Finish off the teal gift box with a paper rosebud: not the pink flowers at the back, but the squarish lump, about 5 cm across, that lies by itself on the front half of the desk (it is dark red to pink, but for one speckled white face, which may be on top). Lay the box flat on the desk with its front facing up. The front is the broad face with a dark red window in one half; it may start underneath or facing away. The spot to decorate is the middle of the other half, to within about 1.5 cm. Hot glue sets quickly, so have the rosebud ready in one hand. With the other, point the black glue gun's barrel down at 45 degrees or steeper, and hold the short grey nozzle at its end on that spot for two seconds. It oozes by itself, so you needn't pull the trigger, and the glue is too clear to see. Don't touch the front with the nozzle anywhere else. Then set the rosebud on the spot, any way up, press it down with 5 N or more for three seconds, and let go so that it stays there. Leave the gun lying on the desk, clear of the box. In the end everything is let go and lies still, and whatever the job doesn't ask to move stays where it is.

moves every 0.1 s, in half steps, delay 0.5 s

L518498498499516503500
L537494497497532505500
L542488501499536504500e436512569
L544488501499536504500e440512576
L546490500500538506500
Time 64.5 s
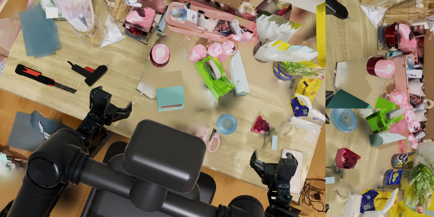C581 R591843271506560580600501491107e543781161 L464843319539560570588499452107e404780212

L548488500499538504500
L551488501499538504500
L555488502499536504500
L559486500499536504500
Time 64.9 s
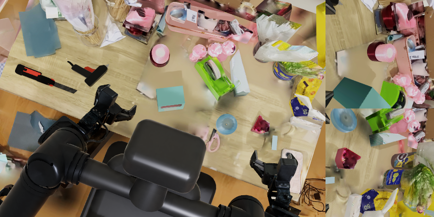C581 R591843271506560580600501491107e543781161 L471842318552563557573500432107e397782222

L561486500499538504500
L559488502501534502500
L549490503501528502500
L540494500501524502500
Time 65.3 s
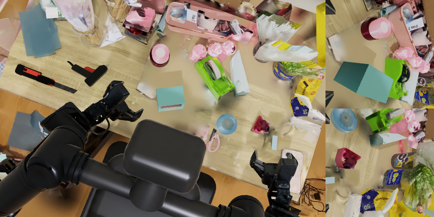C581 R591843271506560580600501491107e543781161 L482841316563567540553500415107e390786238

L524494503501514502500
L518498503501510502500
L520496502501512502500
L518498503501510502500
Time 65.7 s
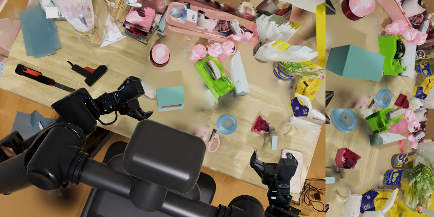C581 R591843271506560580600501491107e543781161 L493839315569569522531500405107e390790253

L516496503501508502500
L513498502501508502500
L511498503501508502500
L511500503501508502500
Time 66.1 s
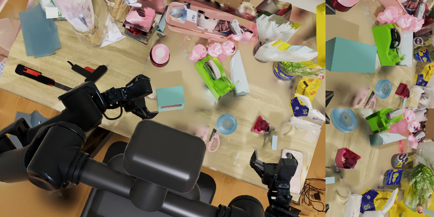C581 R591843271506560580600501491107e543781161 L497839314570570515521500402107e392792262

L511498503501508502500
L507498502
L503500503
hold
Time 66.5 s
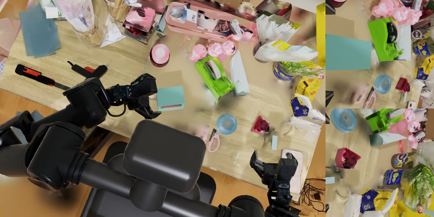C581 R591843271506560580600501491107e543781161 L500838314570570510515499401107e393793267

hold
hold
hold
hold
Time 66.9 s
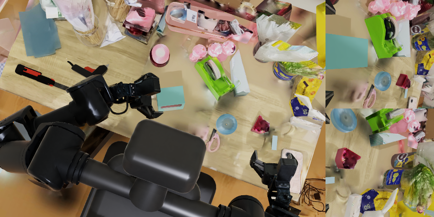C581 R591843271506560580600501491107e543781161 L502838314570571508512499401107e394793270

hold
L514518504
L527536506
L535544506
L537544505
L524526503501500497460
L508506499499500498460
L500500500500500500460
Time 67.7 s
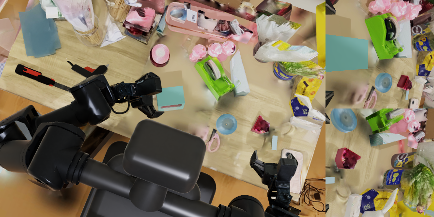C581 R591843271506560580600501491107e543781161 L504842315570571508512500401107e396794270

L499500498500500500460
L500502500500500500460
L500502500500500500460
L497502499500500500460
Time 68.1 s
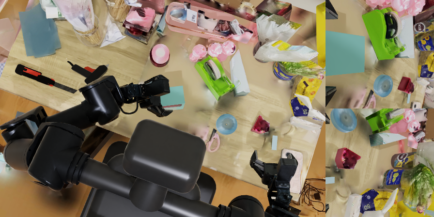C581 R591843271506560580600501491107e543781161 L509847316570570509512500401078e400797271

L499470498485492498490
L499440496472486496490
L509444501470484491460
L511466507473482488460
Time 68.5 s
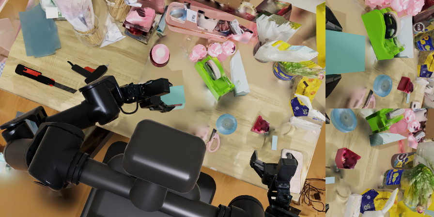C581 R591843271506560580600501491107e543781161 L509847316571570508512500401068e401797271

L507488502471482488460
L504498499467482489490
L506500498467482487490
L506502498469482487490
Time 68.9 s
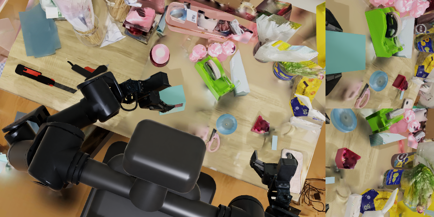C581 R591843271506560580600501491107e543781161 L509840315572570502519483403063e405800269

L505506496469482487490
L506504498469482487490
L506506498470482484490
L506506498470482484490e517504480
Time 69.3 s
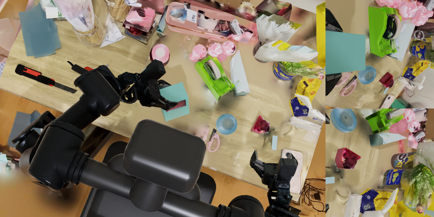C581 R591843271506560580600501491107e543781161 L511839314577563496528460413063e412804265

L505508496470482484490e509502482
L500510500472482484490
L503510497471482482490
L505510496471482480490
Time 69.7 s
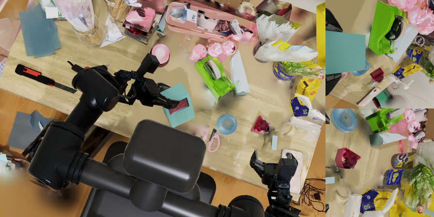C581 R591843271506560580600501491107e543781161 L512840314584554493533439428063e419806259

L504516499471482480490e500498485
L504522499471482482490e491496490
L497540497472484484490
L501546497472484479490
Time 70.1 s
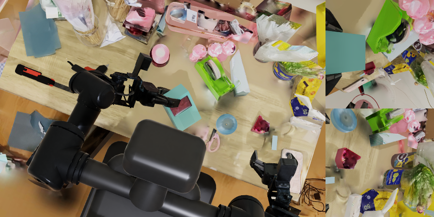C581 R591843271506560580600501491107e543781161 L513842313590542493532422447063e422807255

L501548497480486483490
L499540498489490491490e478496511
L501532497492494494490e472496519
L496532495492498496490
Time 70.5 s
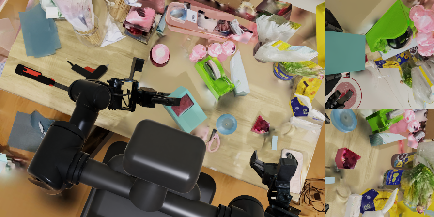C581 R591843271506560580600501491107e543781161 L514846313596528497525409468063e424807252

L502518499494498494490
L503512501
L503510501499498496490e483496518
L503508501e479496519
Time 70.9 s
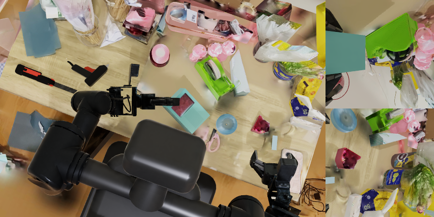C581 R591843271506560580600501491107e543781161 L514855312598519503520404480063e423807252

L497516499497500499490
L503510501
L501510502497498499490
L503506501e491498511
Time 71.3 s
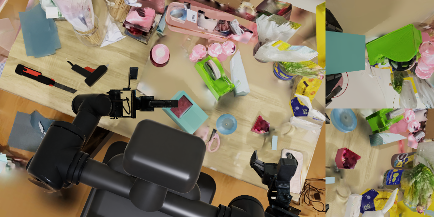C581 R591843271506560580600501491107e543781161 L514857313599515504516403483063e422807254

Le490498509
hold
hold
hold
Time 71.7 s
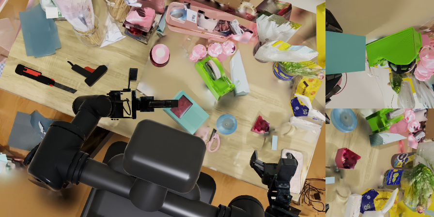C581 R591843271506560580600501491107e543781161 L514860312599514504515402485061e420806256

L500500500500500500514
L498500501500500500511
L498500501500500500509
hold
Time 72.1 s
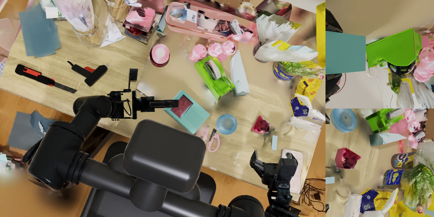C581 R591843271506560580600501491107e543781161 L514860312599514505515402486061e419806257

hold
hold
hold
L479498519
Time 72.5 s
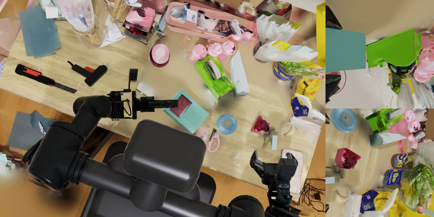C581 R591843271506560580600501491107e543781161 L514861312599515504515402486071e419806257

L460500538
Re533482485 L445496551504502501491
Re543478482 L446490548504504501491
R496504495 L448472535514510506493
L450454522525518507500
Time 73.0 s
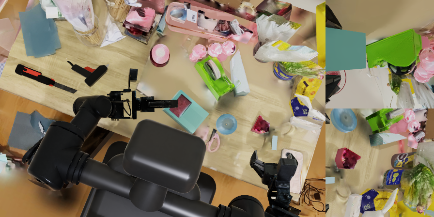C581 R591843271506560580600501491107e544780160 L513860313599514504514402486071e418806259

L468462510520516504500
Re538480488 L460482506519516507500
Re542478487 L445486507525522507500
R499504496 L431492513530526509500
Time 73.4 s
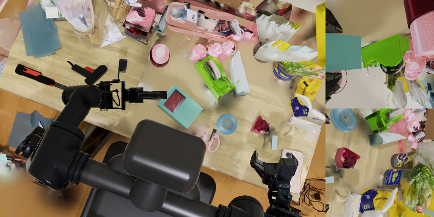C581 R591843271506560580600501492107e548778159 L502858321599516501515403481062e412804265

L432496511530526509500
L432498511530526509500
L432500511530526507500
Re525488494 L433500513530524507500
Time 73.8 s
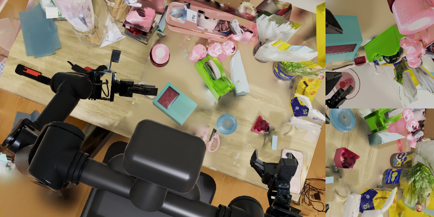C581 R591842271506560580600501492107e550777158 L492852323598520490515409462062e403799270

Re523488495 L431504513528524510500
L429504514528524510500
L431506515528524510500
L432506517528524508500
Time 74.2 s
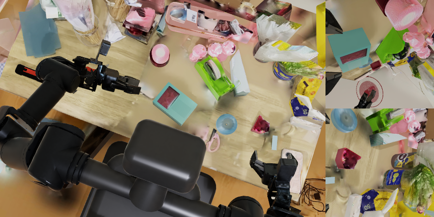C581 R591843271506560580600501491107e552776157 L478851326593529477510420440062e394791276

L433506519528524508500
L432508524530524509500
L433508525530524507500
L433510527528524508500
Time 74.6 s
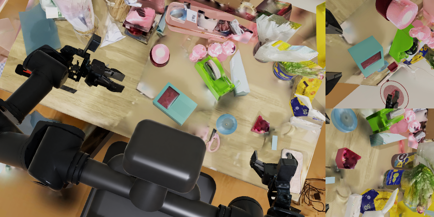C581 R591843271506560580600501492107e554775157 L464851329586541468502436424062e388785280

Re512494498 L434512529528524510500
R498508513490512503479e511512509 L437512533528524508500
R493518525480522504480 L437512534528524508500
R489512545485524505485 L438512536530524507500
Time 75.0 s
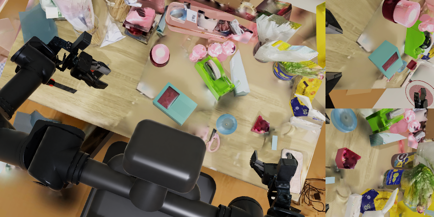C581 R591843271506560580600501491107e555774157 L450853333577552463490454412062e385780283

R489514552485524505500 L438510536530524507500
R493504538492514502500 L463506522516512505500
R494500542497512503500 L471506520514510504500
R495516531489518504500 L462510520518516505500
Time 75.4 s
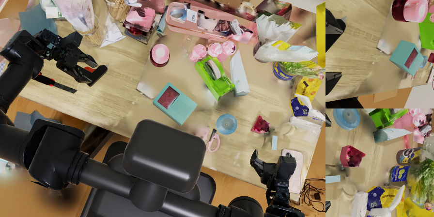C581 R591846272512567573598501482089e555777159 L436855339566565462475472407062e385778286

R494512540491516505500e503546556 L463508522518514503500
R497504530499508503500e516522531 L481504514509506501500
R501504523497506499500 L485504511507506502500
R497510518494508500500 L484506509509508503500
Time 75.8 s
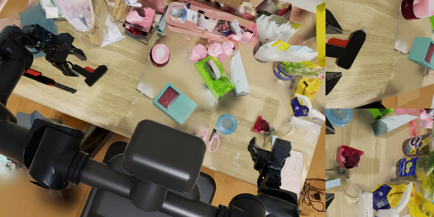C581 R590850277520574564595501469087e554788168 L426857344558573465463485408062e387778290

R495508523495508504500 L485504511509506501500
R497506518497506503500 L486504509506506500500
R498504515498506501500e516508516 L490504507504504501500
R499504511496504501500e519506513 L494502506504504501500
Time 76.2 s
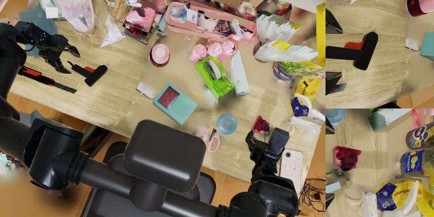C581 R589853282524578558592501460087e554794176 L420858347554578467456493410062e388778293

R504504511496502499500 L494502506507504502500
R502502512497504499500 L492504507507504502500
R497504511498504501500 L489502504504506501500
R498502507e516502505 L495502504
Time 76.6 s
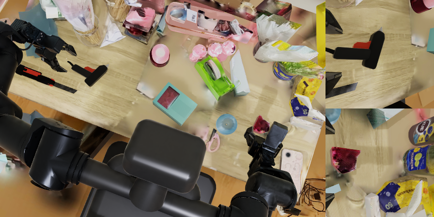C581 R588854285526580554589501455087e553798181 L417859349552580469453497412062e390778295

R500500506e519498500
R505500503
hold
R503498501
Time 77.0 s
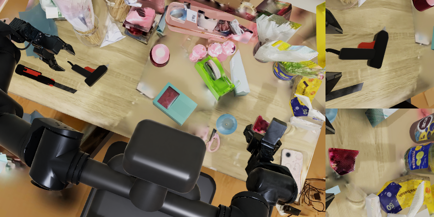C581 R588856287527582551588500453087e554799184 L415859350550582471450500414062e390778296

R503498501
hold
hold
hold
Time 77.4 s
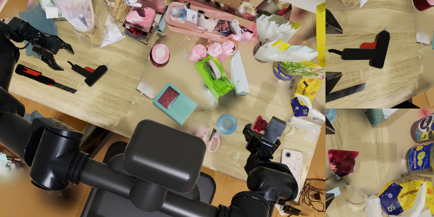C581 R588856287527582550588500453087e556799185 L415859350550582471449500414062e391778297

R505516509 L509516495
R510534518500502500500 L519530488
R510544520 L527536485500498500500
R509544522501502502500 L522536485
R509544522 L521538481
R509544522500502500500e525504519 L522538483498498501500
R506526513500502500460e522500510 L513522489498498501460
R503510501497500499460 L505506496500498500460
R500500500500500500460 L499502498500498500460
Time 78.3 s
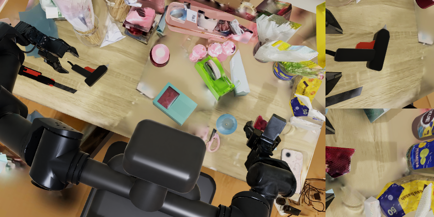C581 R590864291528582550588500452087e558800188 L419866348550582472450500413062e393780296

R497500499500500500460 L497500499500500500469
R497502499500500500460 L496500499500500500475
R497502499500500500460 L498500501500500500475
R499502496500500500460 L500500500500500500475
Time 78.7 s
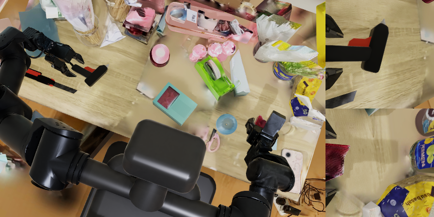C581 R591869294529582550587500451056e560801190 L422871346550582472451500413030e395783295

R499502496498500501460
R495470497498486501490 L509460495487492500490
R494438500500474500490 L517420488473482502490
R497436505503476497490 L530426476476486503490
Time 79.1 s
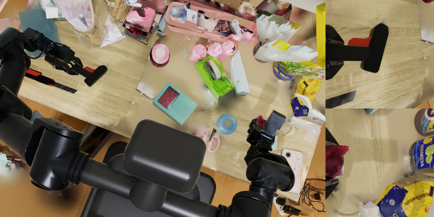C581 R591869294529582550587500451049e561801190 L422871346550582472451500413025e394782295

R490458503501478497490 L544454459480490502490
R484472501500480500490 L551466455481490500490
R484474503499480498490 L549468457482490502490
R482476502499480498490 L552468458482490502490
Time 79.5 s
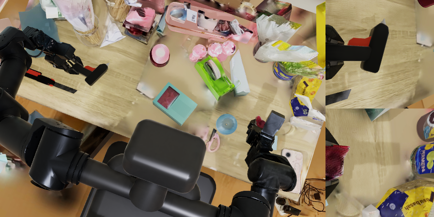C581 R590863294523582552591501459048e564800189 L424863346552579468458490410025e390780292

R480476502500478500490 L554468458481490500490
R488486502500486500490 L532480475489494499490
R488488502501488497490 L533482477490494501490
R480484502502482499490 L545474469484490501490
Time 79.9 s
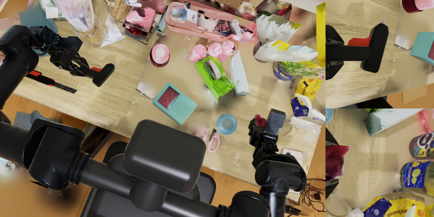C581 R587857294516582555596500473048e571796187 L434854338554575461467476409025e383775287

R478480503500480500490 L557468461481490500490
R489486504499488498490 L533482477490494501490
R487486506502488499490 L535482477489494499490
R480484504502482499490 L548478466484488501490
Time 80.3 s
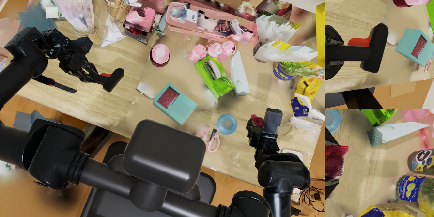C581 R583854294509582556599500484048e576794186 L442850332556571457474466410025e380772285

R478480505501480497490 L561474460481488500490
R487488504502488499490 L536484476489494499490
R485488505502486499490 L537486478491494499490
R478488505500482500490 L550482467484488501490e516526491
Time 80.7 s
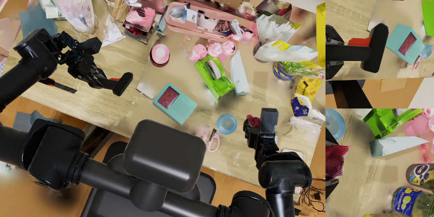C581 R580851294503582557600501495048e581791186 L450845326558566453480456413025e380772285

R475484506501480497490 L563478459480488498490e522534491
R475486506501480497490 L566478462480488498490
R471488507502478499490 L562482464481488500490
R473486508502478499490 L562484464483488499490
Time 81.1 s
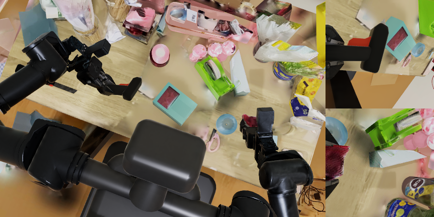C581 R576849294496582557600501506048e585788187 L459842320561562451488446417025e381775284

R473488507502478499490 L561488462480488498490
R471488507502480499490 L565488461480488498490
R470490505502480499490 L561488462481488500490
R469490508502478499490 L561488462480488498490
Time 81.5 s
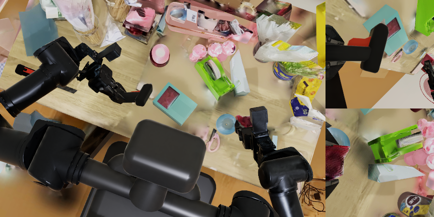C581 R570847294488582556598500520049e591785189 L471839311565555448496434425025e386781282

R471492507501480497490 L559490467482486497490
R475492508502484499490 L551490469483488499490
R481492506502488499490 L538492475487492500490
R485492507502488499490 L533498483489494497490
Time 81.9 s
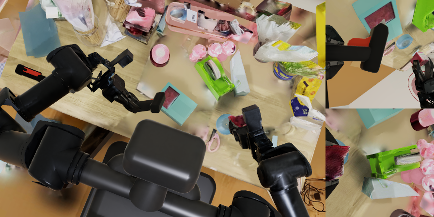C581 R564846295480582554594501534049e595783192 L483838302570548447504424435025e393789279

R483492505502488499490 L527502485489494497490e513510494
R487494506502490499490 L521504487491492499490e507504496
R489494504502492499490 L514504491494494500490
R493494504502494499490 L512504492494496500490
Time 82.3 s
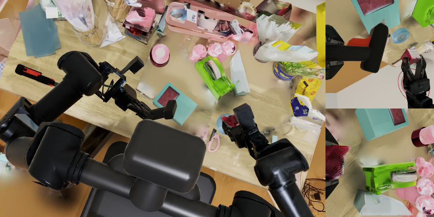C581 R559845295474582551589500545049e598781195 L493837296574543448509417445025e401796275

R491494505500494500490 L512502492494496500490
R494494506502494499490 L513500494494496500490
R495496506 L513500494496496499490e496496508
R492496502502496499490 L511502494496498499490e489492512
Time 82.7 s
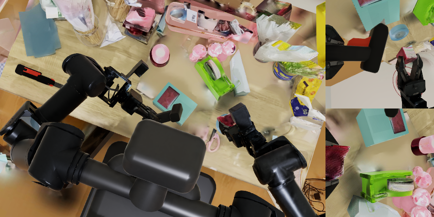C581 R556845295471582549586500551049e600780197 L497838294576539448511414451025e404799273

R493496504 L503506497496498501490
R497494503 L504500499
R499496503 L504496499
R501496502
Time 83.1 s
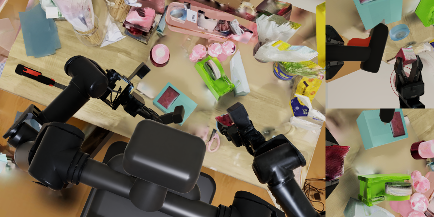C581 R554845295469582548584500554049e601780198 L500838292578537449512412455025e406800272

hold
hold
hold
hold
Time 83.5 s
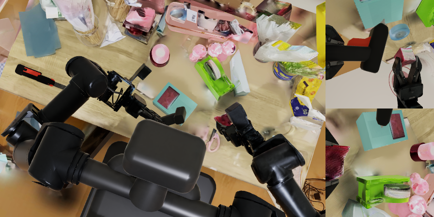C581 R553844296469582548584500555049e601780198 L500839292577537449514411456025e405799273

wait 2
L500506500
L502510499
L499512498
L500512500e485488519
L498512501e482484522
L494516502
L498512501
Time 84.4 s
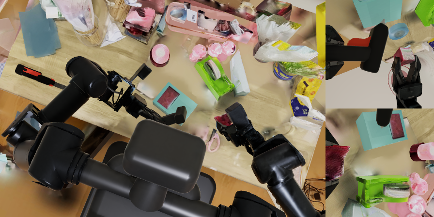C581 R554844296469582548584500555049e601780198 L501839292578537449513411456025e405799273

L500512500
L499512503
L498512501e490490516
L496514501e489488518
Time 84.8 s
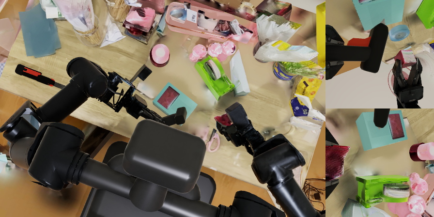C581 R554844296469582548584500555049e601780198 L501842291578536449513411456025e403798275

L500500500500500500490
L500500500
hold
hold
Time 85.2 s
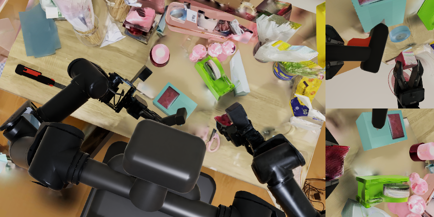C581 R554844296469582548584500555049e601780198 L501843291579535449512411457025e403797276

hold
L500504500
hold
hold
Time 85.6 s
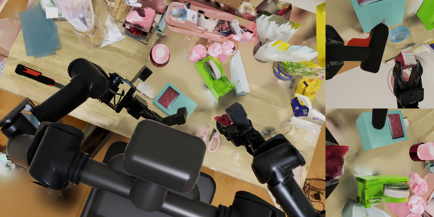C581 R554844296469582548584500555049e601780198 L501843291579535449512411457025e401796277

hold
hold
hold
hold
hold
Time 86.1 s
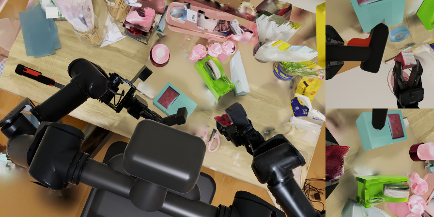C581 R554844296469582548583500555049e601780198 L501843291579535449512411457025e402796277

hold
hold
hold
hold
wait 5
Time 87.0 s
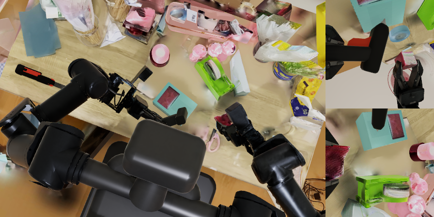C581 R554844296469582548584500555049e601780198 L501843291579535449512411457025e402796277

hold
hold
hold
hold
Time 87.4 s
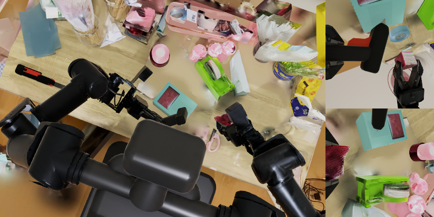C581 R554844296469582548583500555049e601780198 L501843291579535449512411457025e402796277

hold
hold
hold
hold
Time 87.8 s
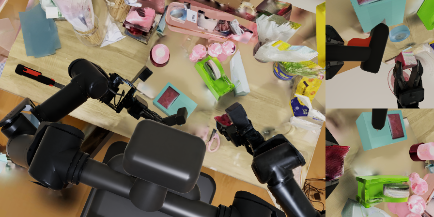C581 R554844296469582548583500555049e601780198 L501843291579535449512411457025e402796277

hold
R472504511 L483482507507500502490
R443506520 L468462512512500505490
R432504524 L468452512511502503490
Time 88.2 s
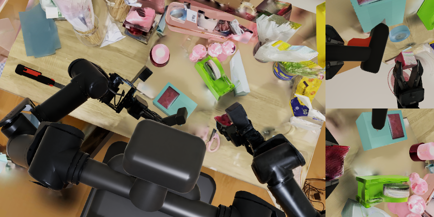C581 R554844296469582548583500555049e601780199 L501843291579535449512411457025e401796277

R433502525 L464472513518502503490
R431504526 L455492516523502505490e446456502
R432504524 L456500512521502506490e446454502
R434504523 L455500510521502506490
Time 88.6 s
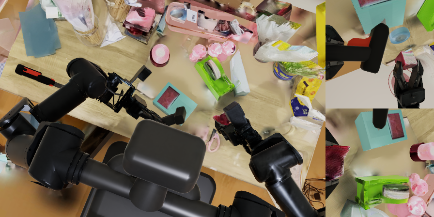C581 R549845297469582548584499555049e598784201 L498841293577540451515413453025e399794277

R432506524 L453502511523502505490
R434506523 L456500512521502506490
R443510518 L452500509521502506490
R454514514 L454500513523502505490
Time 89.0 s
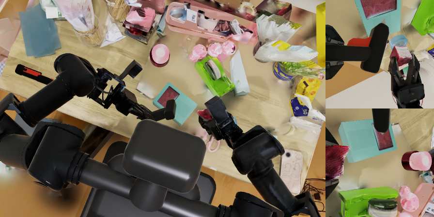C581 R536846302469582548584499555049e590793209 L490839297575550457518422440025e390788277

R463514510 L458502507519502507490
R481508506e495502518 L479498500509502503490
R492512502e507496510 L483496499509502501490
R503516503 L482496504511502501490
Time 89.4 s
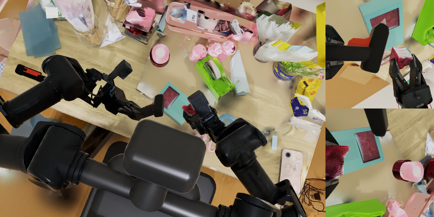C581 R523847306469582549584499555049e581799216 L480841301572561467522435428025e382779276

R499518498 L482496502509502501490
R499516498 L487496500506502500490
R499514498 L489496499506502500490
R499512498 L491496499
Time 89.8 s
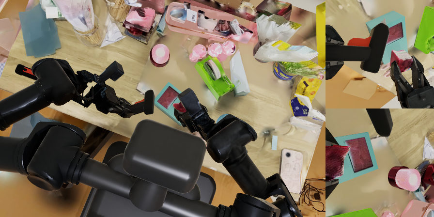C581 R519849308468581549584500555049e578801219 L473842303569568474524444420025e377773274

R499510498 L493494498504500499490
R499510498 L494494500504500499490
R500510500 L495496497504502501490
R499510498e508496506 L497494499
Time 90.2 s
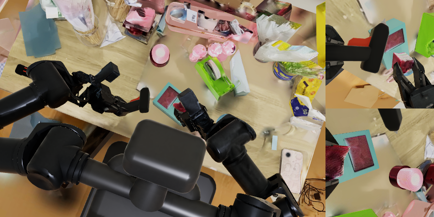C581 R518852308468581549584500555049e579801219 L469843304567571478525450417025e374769272

R499506498e508496506 L503492497
R504504501 L505492496
R504502499 L505492494
L505492494
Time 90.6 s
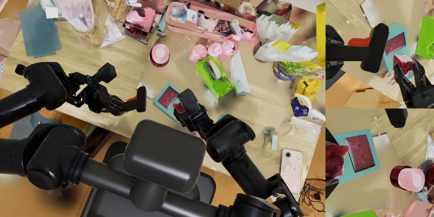C581 R518853308468582548584500555049e579801219 L467843305566572480526454415025e373767271

L507492496
L505496496
L504498499
hold
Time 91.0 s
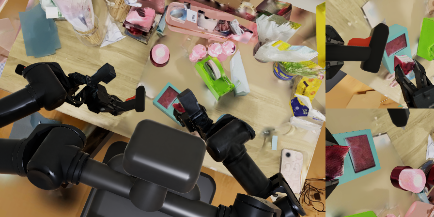C581 R518854308468581549583500555049e580800220 L466843305566573481526454415025e373766271

hold
hold
hold
hold
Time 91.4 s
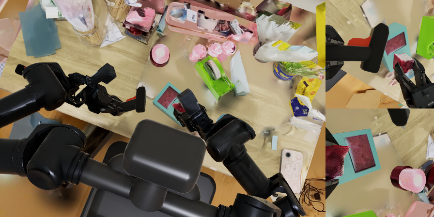C581 R518854308468582549583500555049e580800220 L467843305566572480525454415025e373766271

R500504500
R500504500
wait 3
R500504500
R500506500
R500508500
R500508500
R501506497
R501504497
R501506497
R501506497
R501506497
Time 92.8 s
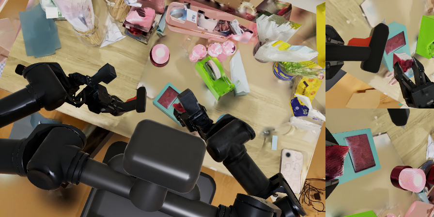C581 R518854308468581549583500555049e580800220 L467842305566572480525454415025e372766271

R501506497
R501508497
R501508497 L472504511514500504490
R501508497 L443508520528500508490
R501508497 L431524515531500513490
R501506497 L438534509529500512490
R501506497 L458550505528500510490
R501506497 L469568501526500511490
R501506497 L483552493515500508490
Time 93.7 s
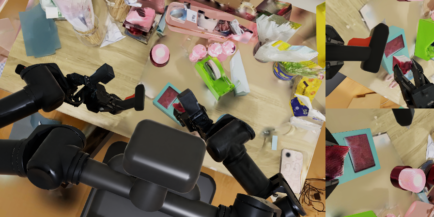C581 R518854308468581549583500555049e580800220 L462843308565575488525464410025e371763268

R501508497 L492546494510500505490
R501508497 L499546503514500504490
R501508497 L497548497509500503490
R501506497 L499538498507500502490
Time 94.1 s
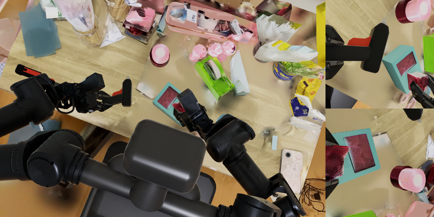C581 R518854308468581549583500555049e580800220 L453852311559581506527488404025e369760262

R501506497 L499528503507500502490
R501506497 L499522503
R501506497 L499520503
R501506497 L499516503
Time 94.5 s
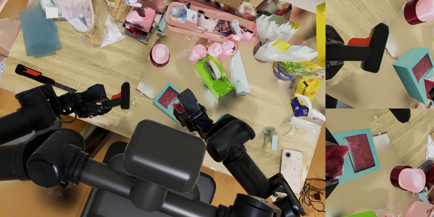C581 R518854308468581549583500555049e580800220 L452861310556582512527496404025e370763261

R501506497 L499514503
R501508497 L499514503
R501508496 L498514501
R501508497 L498512501
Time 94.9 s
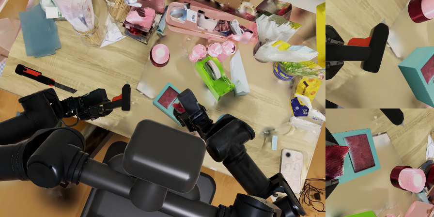C581 R518854308468581549583500555049e580800220 L452866310556582515527499404025e371766260

R503508497 L498510501
R503506497 L499504503501500502525
R501506496 L499500503501500502525
R501506496 L499500503503500501521
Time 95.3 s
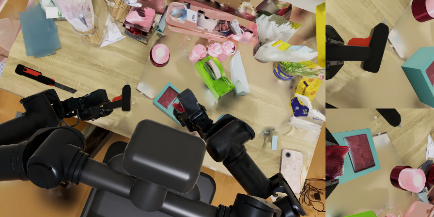C581 R518854308468581549583499555049e580800220 L452869311556582515527499404025e372768260

R503506497 L496502501501500502506
R503506497
R501506496
R501506496
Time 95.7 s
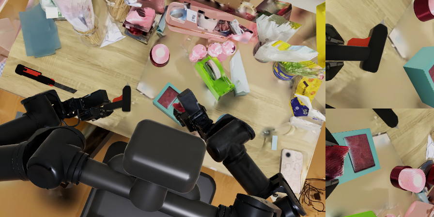C581 R518854308468581549583500555049e580800220 L452870310556582515527499404044e373769260

R503508497
R503508497
R503508495
R503508495
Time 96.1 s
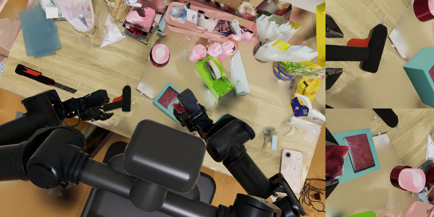C581 R518854308468581549583500555049e580800220 L452870311555582515527500404050e373769260

R501508497
R503508497
R503508495
R503508497
R503508497497498499535
R503508497497498499535
R503508495497500499530
R497496503501500502511
R497496503
R497496503
R497496503
R499496503
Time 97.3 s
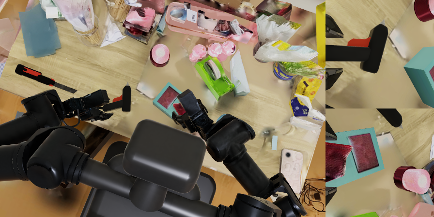C581 R519856308469582547583500556081e581800220 L452870311555582515527500404050e373769260

R510456486 L493460498
R520418471 L484418495
R533430458 L467424489
R538460448 L453450483
R540480439 L450464480
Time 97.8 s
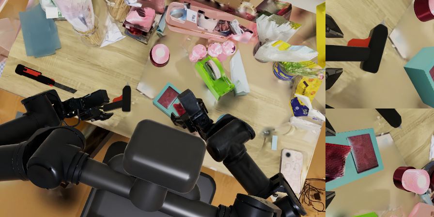C581 R518855308468582548583500556082e581800219 L452870311555582515527500404050e372766260

R530488455 L462474487
R524490463e535470470 L481488491
R520488464e538468473 L494498495
R526492471
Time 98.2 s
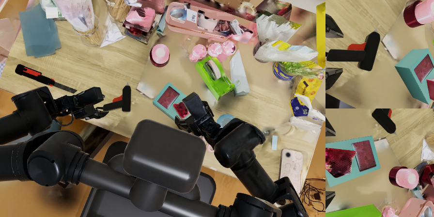C581 R523842300467581548583500556082e584797214 L447856310556582515526500403050e368757258

R519494473
R514494477
R511496482
R508498485e523476493
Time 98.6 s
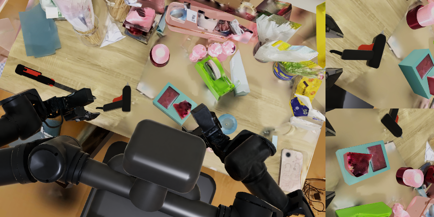C581 R528839292467582548583500556082e590792206 L442853308555582515527500404050e366752254

R506498486e524476497
R512498490
R510496491
R507498489
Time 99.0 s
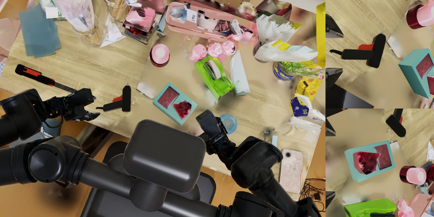C581 R532837288468582548583500556082e595788202 L442853308555582515527500404050e366751254

R505500490
R502500493
Re508492504
Re508494504
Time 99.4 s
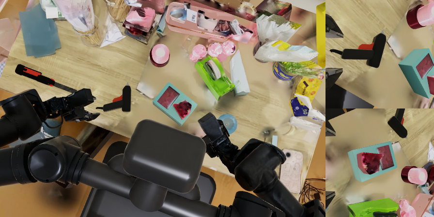C581 R533836286468582548583500556082e598785201 L442853308555582515527500404050e366751254

R503502501
R502502499
hold
hold
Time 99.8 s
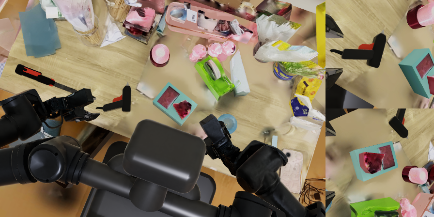C581 R533836285467582548583501556082e599783200 L442853308555582515527500404050e366751254

hold
hold
hold
hold
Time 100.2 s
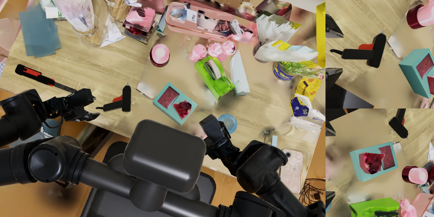C581 R533836285468582548583500556082e599783200 L442853308555582515527500404050e366751254

hold
hold
hold
hold
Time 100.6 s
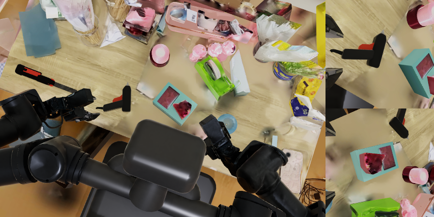C581 R533836285468582548583500556082e600782200 L442853308555582515527500404050e366751254

hold
hold
hold
hold
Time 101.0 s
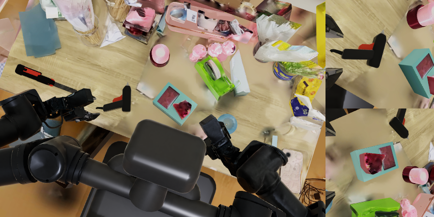C581 R533836285468582548583500556082e600782200 L442853308555582515527500404050e366751254

hold
hold
hold
hold
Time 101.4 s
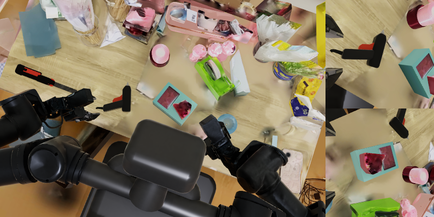C581 R533836285468582548583500556082e600782200 L442853308555582515527500404050e366751254

done
